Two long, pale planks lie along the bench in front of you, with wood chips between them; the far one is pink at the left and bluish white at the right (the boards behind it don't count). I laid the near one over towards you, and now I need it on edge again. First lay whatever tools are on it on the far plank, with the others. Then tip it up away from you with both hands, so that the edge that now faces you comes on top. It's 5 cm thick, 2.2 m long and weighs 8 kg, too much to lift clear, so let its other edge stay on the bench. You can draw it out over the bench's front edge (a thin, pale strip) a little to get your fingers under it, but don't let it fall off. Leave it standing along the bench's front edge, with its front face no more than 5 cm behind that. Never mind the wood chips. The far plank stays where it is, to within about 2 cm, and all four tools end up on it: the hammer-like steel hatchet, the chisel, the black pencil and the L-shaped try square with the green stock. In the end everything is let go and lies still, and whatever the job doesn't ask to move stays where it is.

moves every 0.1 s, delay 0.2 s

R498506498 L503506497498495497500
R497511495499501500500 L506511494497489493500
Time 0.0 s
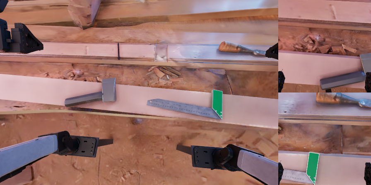C569 R593564299502587548600502493094 L415563312503588547600500494094

R493522489499502500494 L514524487494477486494
R489526484500503499494 L520531482492468481494
R487528482502504498492 L523532478492460477491
R488527483503505498495 L522531479493455476494
R491529486503507498493 L522532480492452475492
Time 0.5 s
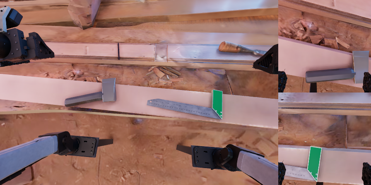C569 R590575295500590543600504493088 L420573308507592538598487514088

R492530487502507498500 L523533481492451474495
R492531487502507498494 L524533482492451473492
R492531487502507498500 L525533483492451472494
R492531487502508498493 L528533483492451471492
R492531487502508498495 L530532484492451470495
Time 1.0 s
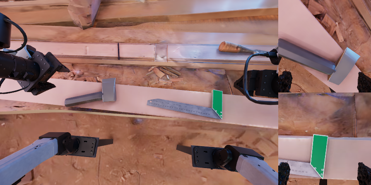C569 R584590287502592540599503489078 L428590298513595530569470566076

R492531487502508498493 L531532484492452470492
R493531487502508498495 L530531484491452470494
R496523491503508498500 L525523489493460474495
R499516495503507498500 L520515494495468479500
R502505500504506499500 L514505499498480485500
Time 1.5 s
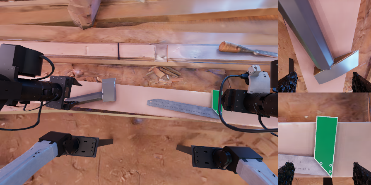C569 R579606280504593537599501486068 L437606288524593529512468594064

R503500501504505499500 L510500501499488490500
R503498501503504499500 L507498500500494493500
R503498500502503498500 L506499499500497495500
R503499499502502498500 L506499497499500496500
R503499499502502498500 L505500496499500497500
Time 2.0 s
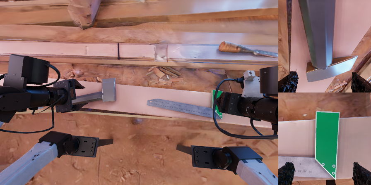C569 R578608279506592538598502481068 L440609288529590533486470594063

R503499499 L504500496
R502499500 L503500497
L501500498
hold
hold
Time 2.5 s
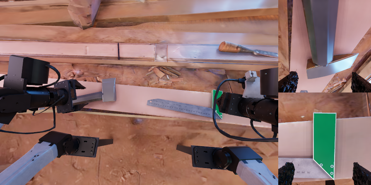C569 R579608279508591540598500479068 L441609288531589533484471594063

hold
R500506502 L502507501
R500512505 L504513504498500500500
R501524510499500500492 L509524510496500499493
R502532516500500500492 L512531516496498498493
R503534518500500500495 L514533518497498498500
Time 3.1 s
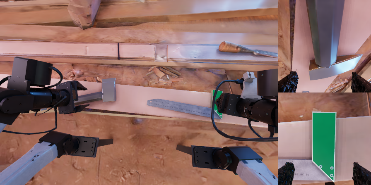C569 R579611279508591540598500479066 L442611287532589531485472595061

R503531520 L514529519
R503519519503499501500 L511517519504499499500
R502510517505499501500 L508510517505499499500
R501504512504499501460 L503505513504498500460
R499503507502498501460 L500503509503498500460
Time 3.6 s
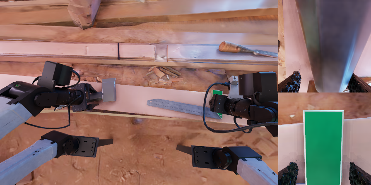C569 R580623283509592537598499478060 L447623290533591525485479597057

R499502504500498501460 L499502507502498501463
R499502504500498501461 L499503503500499501473
R499502504500498501461 L499503503500499501473
R499502504500498501461 L499503503500499501473
R498497506 L498498506
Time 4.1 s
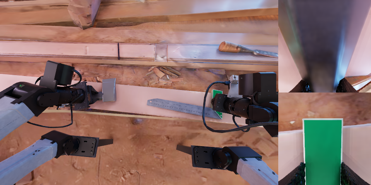C569 R580624285509591539597500478040 L448624292534590528484476596028

R498490509 L497492508
R496477515 L495478514
R495464521 L494465520
R494454524 L492454524
R494448523 L492445528506501500490
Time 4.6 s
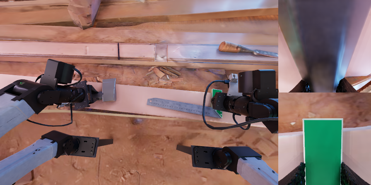C569 R580623286509592538598499478040 L447623293533591525483479596028

R494457516 L495447527508501499490
R496468508 L499452525509502498490
R497481500 L504460520510503496490
R498487498 L506465518510503495490
R498489498 L506468517510503495490
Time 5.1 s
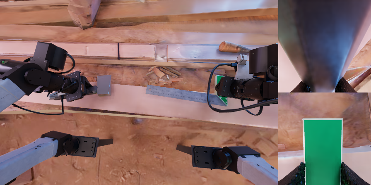C569 R579609295508591541598500480040 L443615297528594521482484597026

R498488501 L506468519511503495490
R498487502 L507467521512503494490
R498487503 L507466522513502494490
R498489503 L508469521512502494490
R499493501 L509475516510502494490
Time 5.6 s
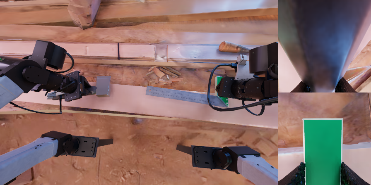C569 R579609294508592539598500480040 L443614296527594519483485597026

R500498499 L508483510507502495490
L506489506505501496490
L504493504504501497490
L502494505504500498490
R500498501 L501496505503500499490
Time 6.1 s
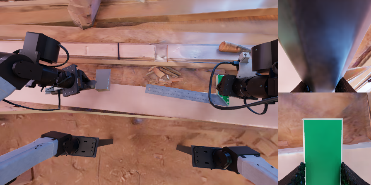C569 R578607294508592539598500479040 L444608300531592525484479597026

R500498501 L501497505
L501498503
L500499502
hold
hold
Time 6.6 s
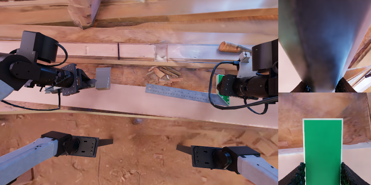C569 R578607294508592539598500479040 L445607301533591527484477596026

hold
R498496510499500500490 L497499509500501500490
R496493520498500500490 L494497518499503500490
R491488541496500500490 L487495537498507500490
R488486555494500500490 L482496550496511501490
R486487563492500499490 L478501555494514501490
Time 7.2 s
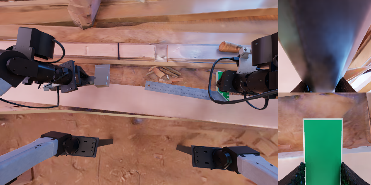C569 R577604299508592539598500480040 L443605305533590529484475595026

R486491564492500499490 L478504553493516501490
R486500560490500499490 L480509548491517499490
R486507557489500499490 L482514543489517499490
R487515553488500499490 L484519536488517498490
R487518549487500498490 L486522530486517497490
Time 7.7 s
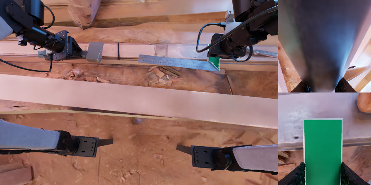C569 R571597329508594534598499481040 L432601336534590528496472596026

R492524529489501498490 L493528511486513496490
R497529511490501499490 L500532495485509496490
R502532493491501499490 L507536478484505495490
R503532493493500499490 L510536476485504495490
R503532496494500499490 L510533478486503495490
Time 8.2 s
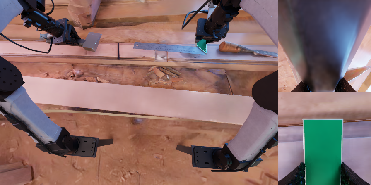C569 R566602349508595529598497481040 L424606355535591524509471595026

R503530497495500499490 L510534478487502495490
R502523500497500499490 L510531478486502495490
R502521499497500499490 L510529477486502495490
R503519498496500499490 L510525477487502495490
R503518497496500499490 L510524477487501495490
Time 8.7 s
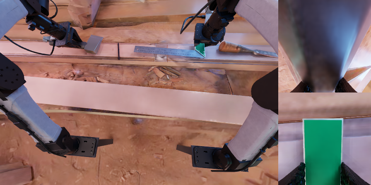C569 R566606348509596526598496481040 L424610355535591522511472595026

R502518497496500499525 L510523477487501495527
R502519497496500499525 L511523476486501495527
R503517497496500500521 L508520477487501496522
R503515495495500499500 L499523476486500501500
R501505494496500500500 L494516477486499503500
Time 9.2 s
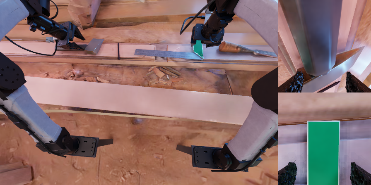C569 R566608349509596527598496481063 L427609356541588523511471595051

R500494493497500500500 L491509477487499503500
R499475489 L485495475487500503500
R497459486 L480481473487500504500
R497456486 L478481475488500505500
R497463484 L479492473486500505500
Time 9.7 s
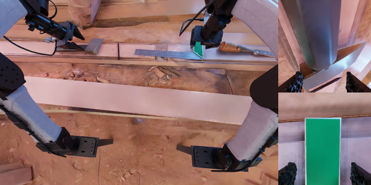C569 R566607348509596525598496481063 L427606355543587522511471595051

R498480483495500499500 L486508471484500505500
R499488485495500499500 L490517473484500505500
R499494488496500499500 L492521477485500505500
R500497490497500499500 L491520479486500505500
R500497492 L491520480486500505500
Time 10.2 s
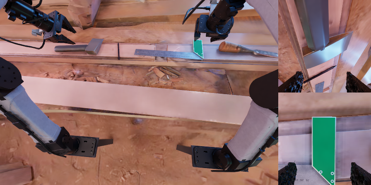C569 R565597347508596526598497481063 L423597353543587523510470595051

R500497493 L491520481486500505500
R500497493 L491519483488499505500
R500496496 L490516487490499505500
R500496498 L491510491494499505500
R500495500 L494507493496499504500
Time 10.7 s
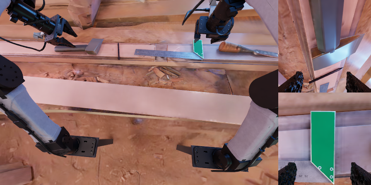C569 R565598345509597524598495481063 L423600350543589516511477597051

R500495501 L497504497498500502500
R500495501 L499503498
R500497501 L500502499
R500497501
R500497501
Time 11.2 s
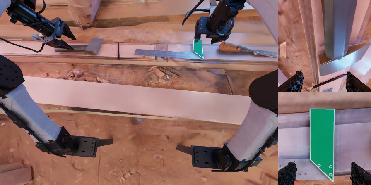C569 R565597344509597523598495481063 L421601348540591513512481598051

R500497501
R500497501
R500497501
R500497501
R500497501
R500497500
R500497500
R500498500
R500498500
R504499493499492501494 L495500495502499501500
R509502486499485501494 L490499489504499502500
R518507470497467502480 L477495479511498506509
R525511460496453504483 L466479475521497510509
R530513457496442506475 L457469473528497513510
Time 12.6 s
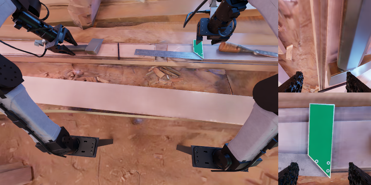C569 R566597341508597522599494489054 L419608344541591507511488599053

R527515458496436508483 L453468477531498515506
R522520458496431508476 L453476479530499516509
R520525456495428509484 L454482479528500517507
R520531457494432510482 L453484479527500517509
R520535458493437510490 L452482480528500518506
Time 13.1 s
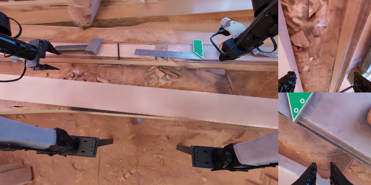C569 R583601322494599513587499549014 L405605326531591527505469595069

R520545458490446511500 L452482480529500518508
R520552459487453511500 L454482481529501516505
R522561462485459511500 L455483482530502514505
R523569464482462511500 L456484484530502513500
R519562470484469510500 L457486484530503513505
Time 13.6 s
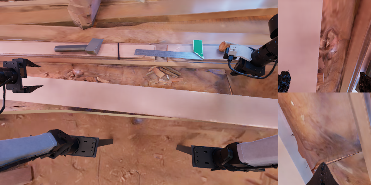C569 R596612310486599499541507591000 L386607309516586549503450587081

R514549476488475508500 L457485485530503514500
R505532476492483507500 L456485485531503515505
R499522473493490506500 L455486484530503515500
R494518463493494506500 L455490484529504515500
R493513456494496505500 L454493483528504515500
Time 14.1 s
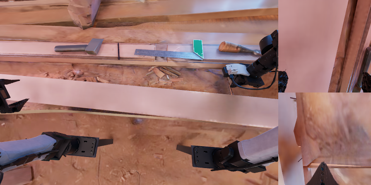C569 R604628303485597482512519597000 L368610295505571570498430571087

R492507451496498505500 L457494485528503515505
R493503452498498504500 L458494487528502516505
R493504453498498504500 L463495496525502515500
R490506445494498505500 L465498502522502514500
R488507441488499506500 L471502514519502511500
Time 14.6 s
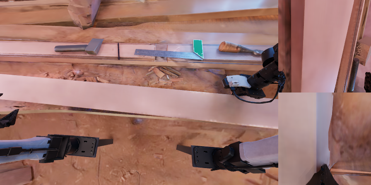C569 R604630293485598485510517598000 L352617284498550586497414550092

R487508439484499507500 L474507520516501509500
R486508445482499508500 L477510525515500507500
R485508452482499508500 L480513529514500504500
R485507458483499508500 L483506527512501504500
R484506462484499508500 L483498522511501506500
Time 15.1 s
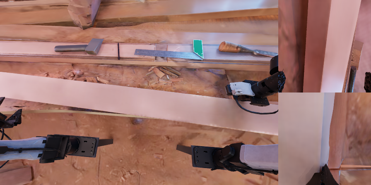C569 R605630287487599491509510599000 L344627287495537593497407537092

R482494467488499509514 L486487515509501508500
R479483471491499510510 L490484510508501507500
R470462477498499511528 L495483509507502506500
R461445481503499512520 L497485508506503505500
R438450475510499510529 L499486508505503505500
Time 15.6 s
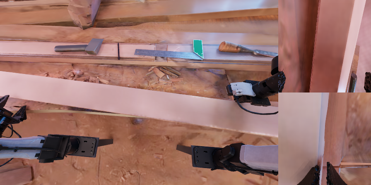C569 R606627287489599495509506599019 L340632291492531595496405531092

R421464477518499508519 L499487508505504504500
R406482471521500507528 L499489506504503504500
R405494470522502507519 L499491504503502503500
R411498477524505506527 L498493502502501503500
R418499482525509505518 L498495501
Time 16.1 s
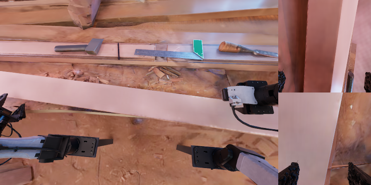C569 R582609280490597520500480598062 L341630293494528596498404528092

R429505482528514503519 L498497500
R438509483531520503510 L499498500
R450517481538525503505 L498498500
R452518479546526505500 L498499500
R453523477554523507500 L498498500
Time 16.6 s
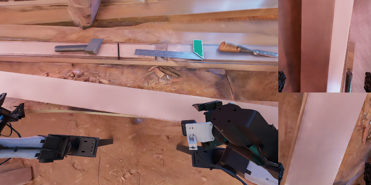C569 R546608265482586548485449585093 L340629293494526596500404526092

R452525474560518510500 L498498500
R463532487557512512500
R472537500552507515500 L498499500
R481529510540502517500 L499499500
R488518516526500519500
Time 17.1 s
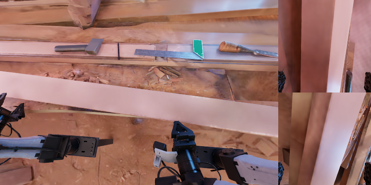C569 R532622256499555584487417554093 L340629293494526596500404526092

R493503513515499516500 L498499500
R500500511510499508500
R506500508507499501500
R508500507506500497500
R511501507505500495500
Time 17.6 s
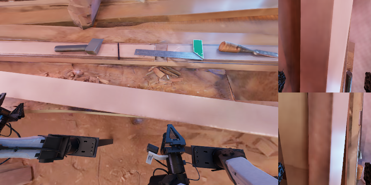C569 R525628257492531595505405531093 L340629293494526596500404526092

R511501507505500494500
R511501506505500494500
R508500504503500495500
R505499502502500496500
R504498502
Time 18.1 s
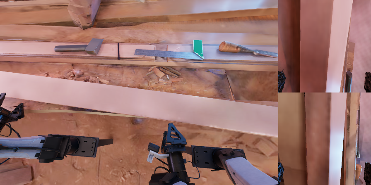C569 R527629259492527596504404528093 L340629293494526596500404526092

R503498501
R502499501
hold
hold
hold
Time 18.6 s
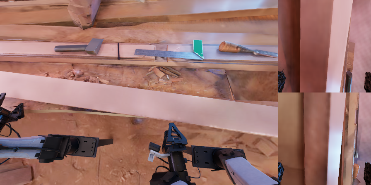C569 R528628259493526596502404526093 L340629293494526596501404526092

hold
hold
R503501503 L501501503
R507502506 L501502505
R514504512 L501504511
R515506516499499504500 L501506515
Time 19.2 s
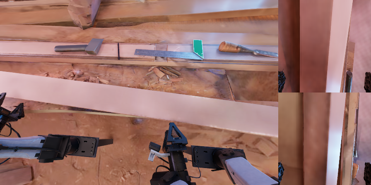C569 R529628260494526596500403526093 L340629294495526596501404526092

R513506518498499507500 L501509518
R509506518498498509500 L503514518499498497500
R505506517498497509500 L503518517499497495500
R503506518499496509500 L503520517500497495500
R495504514500496509500 L505517517500499496500
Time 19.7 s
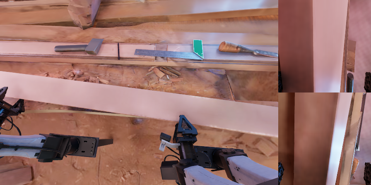C569 R542631268498526596495404526093 L340628301495526596505404527092

R487500510500496510500 L505514513501499496500
R478496504501496511500 L502513505500498497500
R481492504502498512500 L502513501500498497500
R483485503503499511479 L502508500500498497479
R486479503504500511479 L503503499500498497479
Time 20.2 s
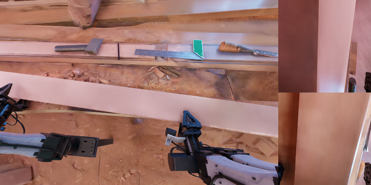C569 R547635272496530595492405530093 L340630306495527596503404527093

R487475504505500511460 L503499500501499498460
R491476506507501509460 L504492501504502499460
R494477507509502507471 L505486503506504500470
R500500500500500500473 L500500500500500500472
R500500500500500500473 L500500500500500500472
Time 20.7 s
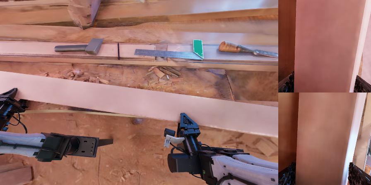C569 R544634272492535593496406535058 L340635305491533594499406533059

R500500500501500500473 L500500500500500500472
hold
hold
hold
hold
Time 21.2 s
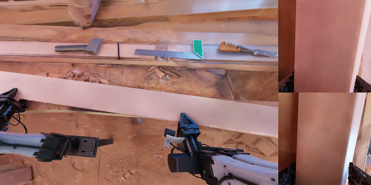C569 R544634272492535593496406535058 L340635305491533594499406533059

R500495501 L500497500
R500490501501501501490 L500494500499501500490
R500486501 L500492500
R500482502 L500489500498501500490
R500478503503501501490 L500487499
R501475504505502501490 L500486498499501500490
R501472505507503501490 L501484497500502500490
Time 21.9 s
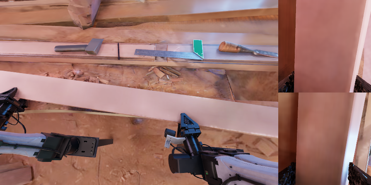C569 R544634271491538592498408538058 L340634305491535593499406535060

R501469506509503501490 L502482496
R501465507511504501490 L502481494501502500490
R502462507512504501490 L502479491501502500490
R501458508514504501490 L502478489502503500490
R501455508515504502490 L502477487502503500490
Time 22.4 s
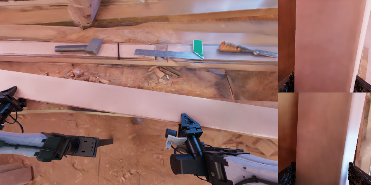C569 R544632270490543590499410544058 L340633306492539592501408539059

R500456508516504501490 L502478484503502499490
R499457507517504501490 L502480482504501499490
R499459506518503501490 L502481479505501500490
R498459505519502502490 L501483478506501500490
R497460505519502502490 L501484476506500500490
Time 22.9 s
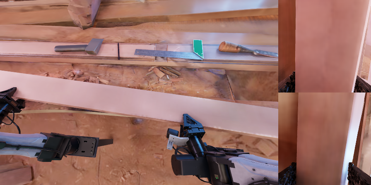C569 R545631269492547588500412547057 L341632304494543590502410543058

R496460505519502502490 L501484475505500500490
R494460504519501502490 L501485474505499500490
R493460503519500502490 L501486473505499500490
R492460502519499503490 L501486473504498500490
R491460501518499503490 L501487473504498500490
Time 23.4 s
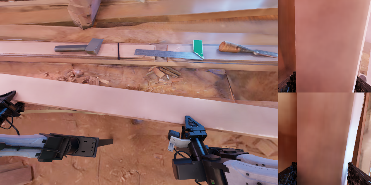C569 R547631267495546588500411547056 L343632299496541591502409541057

R490460501518498503490 L500487473504498500490
R489459500518497503490 L500488473504498500490
R488460500517496503490 L498488473504498500490
R487459499517495503490 L497489473503497500490
R485460499517495503490 L496489473503497500490
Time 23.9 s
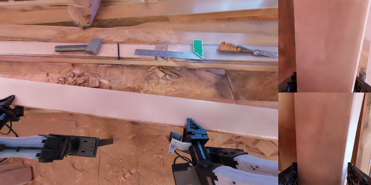C569 R549631264498545589502411545055 L344632293497540591503409540056

R484460498517494503490 L495490473503497500490
R483460498517493503490 L494490473503497500490
R483460498516492503490 L494491472503497500490
R482460497516492502490 L493491472504497500490
R481459497516491502490 L492491472504497500490
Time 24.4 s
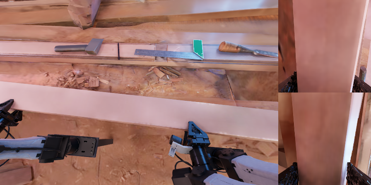C569 R550630261501545589503411545054 L344631288497541591504409541056

R480460496516491502490 L492492473504496499490
R480460496516490502490 L492492473504496499490
R480460495516490502490 L492492473505496499490
R480461495516490501490 L492492473505496499490
R480461496516490501490 L492491474505496499490
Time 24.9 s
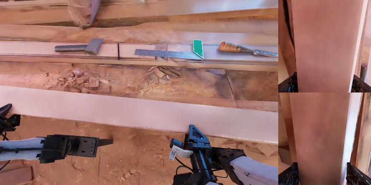C569 R550630257503544590505410544054 L344631282498541591504409541055

R480462497515489501490 L492491476505496500490
R480462498515489502490 L492490479505496500490
R480463499514489502490 L492490481505496500490
R480460504508489502490 L493488486498495500490
R481457508501489503490 L493485491492495501490
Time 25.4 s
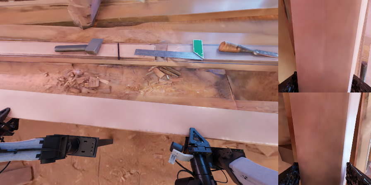C569 R550630255503543590504410543053 L344632278498541591504409541055

R481454513494489504490 L493483495485495501490
R482453517492488504490 L494482499479495502490
R483454523493487503490 L494484502477494502490
R483458525494487504490 L494487504477494502490
R483462526493488504490 L495490507477494501490
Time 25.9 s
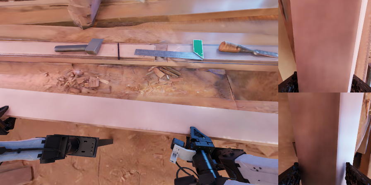C569 R549626255502563578509423563052 L344628279498554584506416554055

R482465525491489504490 L494493510476495502490
R481469526489490505490 L494495514474496502490
R481473526487491506490 L494498516473496502490
R480479528486491507490 L494501517473496502490
R482484528485491507490 L494504517473496502490
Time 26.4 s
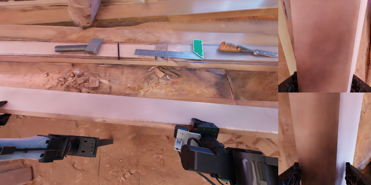C569 R550621262499582558509443581052 L344624282495575566507434575055

R481487530485492508490 L494506518472496502490
R482491531484492509490 L494508518471496503490
R482495532484493509490 L494509518471496503490
R482498531485493509490 L494510516473496503490
R482501527489494509490 L494512513477497503490
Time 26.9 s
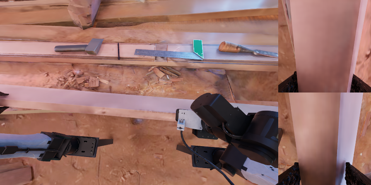C569 R550616269496595530510470595051 L345620289493592539509461592055

R482503525492494509490 L493513510480497502490
R482505522494495509490 L493514508483497502490
R482507521495495509490 L494514508484497502490
R482508521495496509490 L494514507485497502490
R482508518498496509490 L493515504488497502490
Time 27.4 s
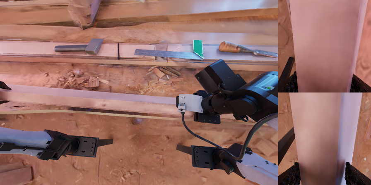C569 R551614275494599510511491599051 L345619294491598518509483598055

R481509518498496509490 L493515504488497502490
R482510519497496509490 L493515504487498502490
R482510518498496508490 L493515503488498502490
R482510515501496508490 L493515501491498502490
R482511513503497508490 L493515499494498502490
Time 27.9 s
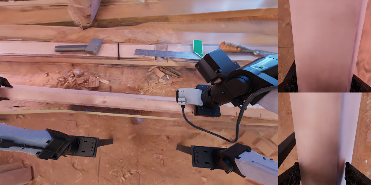C569 R551614277493600500511501599051 L345618296490599507509494599055

R483513513503497508490 L493516499494498501490
R483513513503497508490 L493515499494498501490
R483512513503497508490 L493516499494498501490
R482512512503497507490 L493515499495498501490
R483512512503497507490 L493515498495498501490
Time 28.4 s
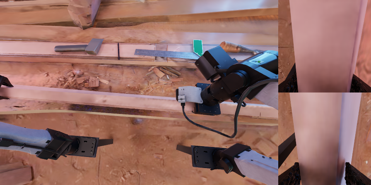C569 R551614278493600498511503599051 L345618297490599505509496599055

R483512512503497507490 L493515498495498501490
R483512512503497507490 L493515498495498501490
R483512512503497507490 L493515498495498501490
R483512512503497507490 L493515499495498501490
R483512512503497507490 L493515498495498501490
R500500500500500500490 L500500500500500500490
hold
R498501501
R497501501
R497502501500499501520 L500502500500500500518
R497503501500499501520 L500503500500500500518
R497505501500499501516 L500505500500500500515
R494505501501499503500 L500507498
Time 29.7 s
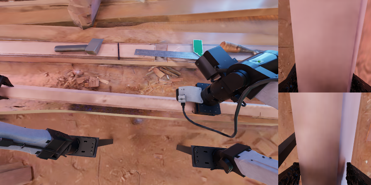C569 R551614278494600498511503599061 L345618297490599505510496599064

R493504492497499504500 L501507494
R493505480492499505500 L502508482494497497500
R493504481492499505500 L503509482494497497500
R493504481492499505500 L503509483494497497500
R493503481492499505500 L503509483494497497500
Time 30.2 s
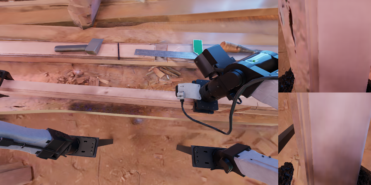C569 R552615283497600505511495599070 L344618302487599510512491599072

R493503481492499505500 L503508483495497497500
R493503481492499505500 L503508483495497497500
R493502481492499505500 L503508484495497497500
R493501481492499505500 L503507484494498497500
R493501482493499505500 L503506484494498497500
R493501482492499505500 L503506484494498498500
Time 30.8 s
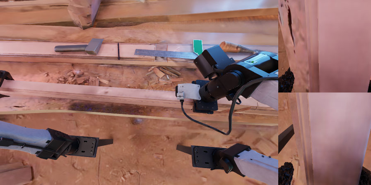C569 R552616283497600505511495599070 L344618302488599511512490599072

R493501482492499505500 L503506484494498498500
R493501482492499504500 L503506484494498498500
R493501482492499504500 L503506484493498498500
R493501482492499505500 L503505484493498498500
R493501482492499504500 L503505484493498498500
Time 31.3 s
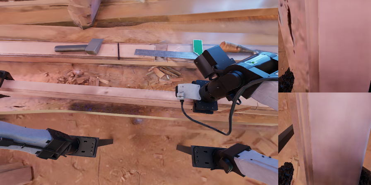C569 R552616283497600506511495599070 L344619302488599512512490599072

R493501482492499504500 L503505484493498498500
R493501482492499504500 L503505484493498498500
R492501486492499506500 L505506488493498499500
R490502490493498508500 L506506491492498499500
R486503499494497511513 L509507498491497501512
R483504508495495515513 L512508505489497503512
R479509513497495513510 L515511509491498503509
R475511519501496512500 L517513513494499501500
R472515521505497509500 L517514515
R469518521507497508500 L515513516
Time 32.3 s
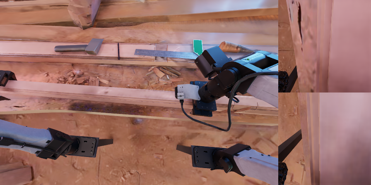C569 R550619281489599496510505599085 L346621299485599500508501600085

R471515521508498506500 L513512516504500501500
R474511521508500506500 L510508516505500501500
R479505520507500506460 L506501517505501502460
R483501520507501506460 L504496518505501502460
R485499512504499507462 L504494511503500501462
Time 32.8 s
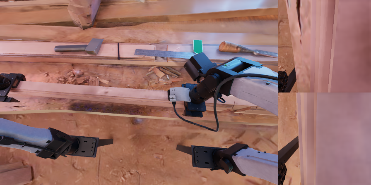C569 R545625283488599496507505600077 L351627300486599497507504600078

R485498503500498507479 L503495501500499500480
R484498503500498507480 L503495501500499500480
R485498503500498507480 L503495501500499500480
R485498503500498507490 L503495501
R484498503500498507490 L503495501
R485498503500498507490 L503495501
R485498503500498507490 L503495501
R485498503500498507490 L503495501
R485498503500498507490 L503495501
R485498503500498507490 L503495501
R485498503500498507490 L503495501
R485498503500498507490 L502495500
R484498503500498507490 L502496500
R485498503500498507490 L502495500
R485498503500498507490 L502496500
R484498503500498507490 L502496500
R484498503500498507490 L502496500
R485498503500498507490 L502496500
R485498503500498507490 L502496500
R484498503500498507490 L501496500
R485498503500498507490 L501496500
R484496499507499507490 L500494495507498499490
R483494494515499506490 L499492491515498499490
R482493490521499506490 L499491486522499498490
R480491490525499506490 L498490484526499498490
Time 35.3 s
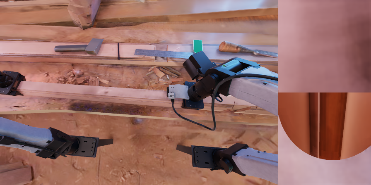C569 R545626286489599503508498600051 L351627303485599502509499600051

R480492488524499506490 L497491482526500498490
R479492488524499506490 L496491481526500498490
R479493487524498506490 L496491479526500499490
R478493487523498507490 L495491478526500499490
R477493487523498507490 L494491476526500500490
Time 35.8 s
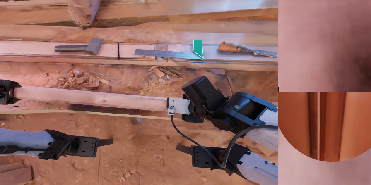C569 R544625280492593535509466594051 L351626298488594532508469595051

R476493487523498507490 L493492475526500501490
R476493486522498507490 L493492475527500502490
R475493486522497508490 L492492474527499502490
R475492489515497509490 L493491477520499503490
R476491493509497510490 L493490479513499504490
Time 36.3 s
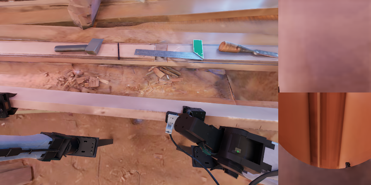C569 R544625274496578563507438578051 L350626290491580559505441581052

R476490495503497510490 L493489483508500504490
R500500500500500500490 L500500500500500500490
R500500500 L500500500
L500500506
L499500505
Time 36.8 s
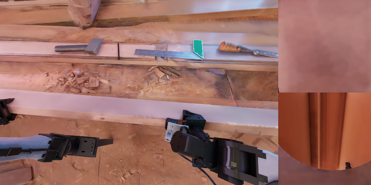C569 R544626271496572569506431572051 L350626286491576565504435576052

R499497504494500501490 L499498507495499501490
R499495507489500502490 L499496510490500502490
R498495510482499503490 L500496513483500502490
R498496511479499504490 L500496514481500503490
R498497513477498504490 L499497515479500503490
R498497514476499504490 L499498515479501503490
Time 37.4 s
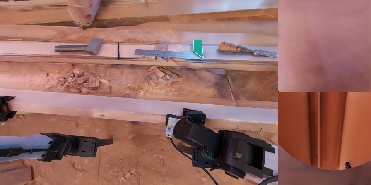C569 R544625273495581558507442581051 L350626288490584554505446584052

R497498515475499504490 L499500515479500502490
R497499515477499505490 L499501515481500502490
R496498511484499504490 L498501511488500501490
R496500509487499504490 L497502510490500501490
R497500510488499503490 L498502510492500500490
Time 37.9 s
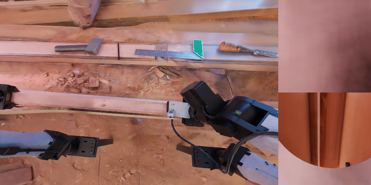C569 R544625278493596528508472596051 L351625293486596523508478597052

R497501511486499504490 L498502512490501500490
R497500509490499503490 L498502510494501500490
R496501509490499503490 L497503510494501500490
R497501510489499503490 L497503511493501500490
R496501510489499504490 L497503511493501500490
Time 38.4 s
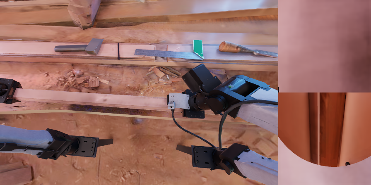C569 R545625280491599511508489599051 L351626295484598507508494600051

R496501508493499503490 L497503509
R496500506498499503490 L497502507
R496500505 L497502506504501499490
R496500505 L497502506504501499490
R496500505 L497502506504501499490
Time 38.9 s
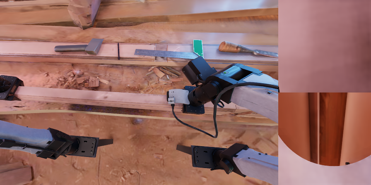C569 R545626282490599501508500600051 L351626297483598497508504600051

R496500505 L497502506504501499490
R496500505 L497502506504501499490
R496500505 L497502506504501499490
R496500505 L497502506504501499490
R496500505 L497502506504501499490
R496500505 L497502506504501499490
R496500505 L497502506504501499490
R496500505 L497502506504501499490
R496499505 L497502506504501498490
R496500505 L497502506504501499490
R496499505 L497502506504501499490
R496499505501500501538 L497502506504501498538
R496500505501500501538 L497502506504501498538
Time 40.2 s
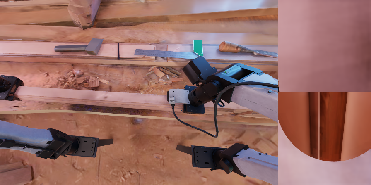C569 R545626282489599501508500600051 L351626297483598497508504600051

R497499507502500501527 L495503508505503500527
R497494514507500501500 L490506515507506502500
R497494514507500501500 L488506517508507503500
R497495514507500501500 L488506517508506503500
R497495514507500501500 L488506517507506503500
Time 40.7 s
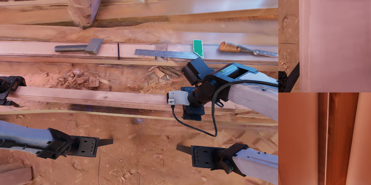C569 R545627279489599495508506599087 L354625294487599493503507600088

R497486513507500501500 L489497515506505504500
R498478511506500501500 L491489512505503503500
R500461508505500500505 L492469510504502503505
R504447500503500499505 L491450510504501504505
R507438494504500500500 L493436506507500503500
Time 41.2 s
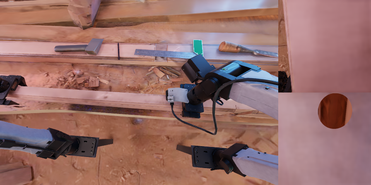C569 R543623283486599500507501600089 L353624296487599497508504600090

R510436488506500500500 L499431500509499501500
R511450484505500499500 L503443495509499500500
R511463484504500499500 L504456495509499499500
R510481487 L505476498505500498500
R509492491500501497500 L503487501503501499500
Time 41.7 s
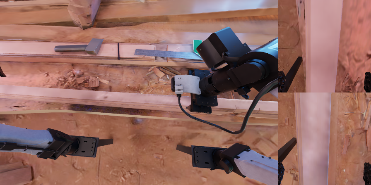C569 R542601284481598510507491599092 L349603297483598506507495600092

R507496494500501497500 L501491504
R506496496501501497500 L499493504503501502500
R506496497 L497492505503500502500
R505496497 L496492505503500503500
R504496498 L496492505503500503500
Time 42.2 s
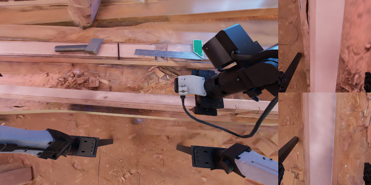C569 R543599282481598509507492599092 L351600296487599508507493600092

R502496499 L497494504502500502500
R501498500 L497495503
R500499500 L498496503
L499498502
hold
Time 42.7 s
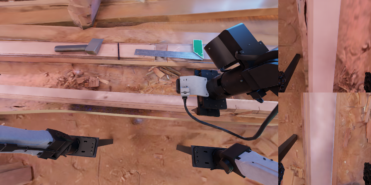C569 R545598282483598511507490599092 L351599297486599509507492599092

hold
hold
hold
hold
hold
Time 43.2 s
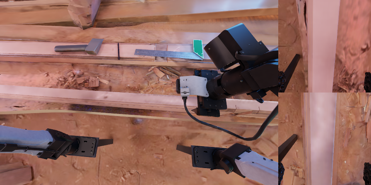C569 R544598282484598511507490599092 L351598297485598510507491599092

hold
hold
hold
hold
hold
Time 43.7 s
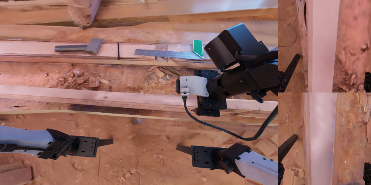C569 R545598282483598511508490599092 L351598297485598510507491599092

hold
hold
hold
hold
hold
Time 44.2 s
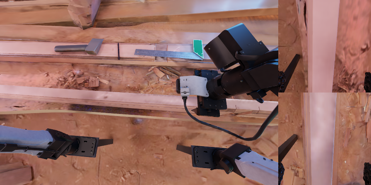C569 R545598282483598511508490599092 L351598297485598510507491599092

done
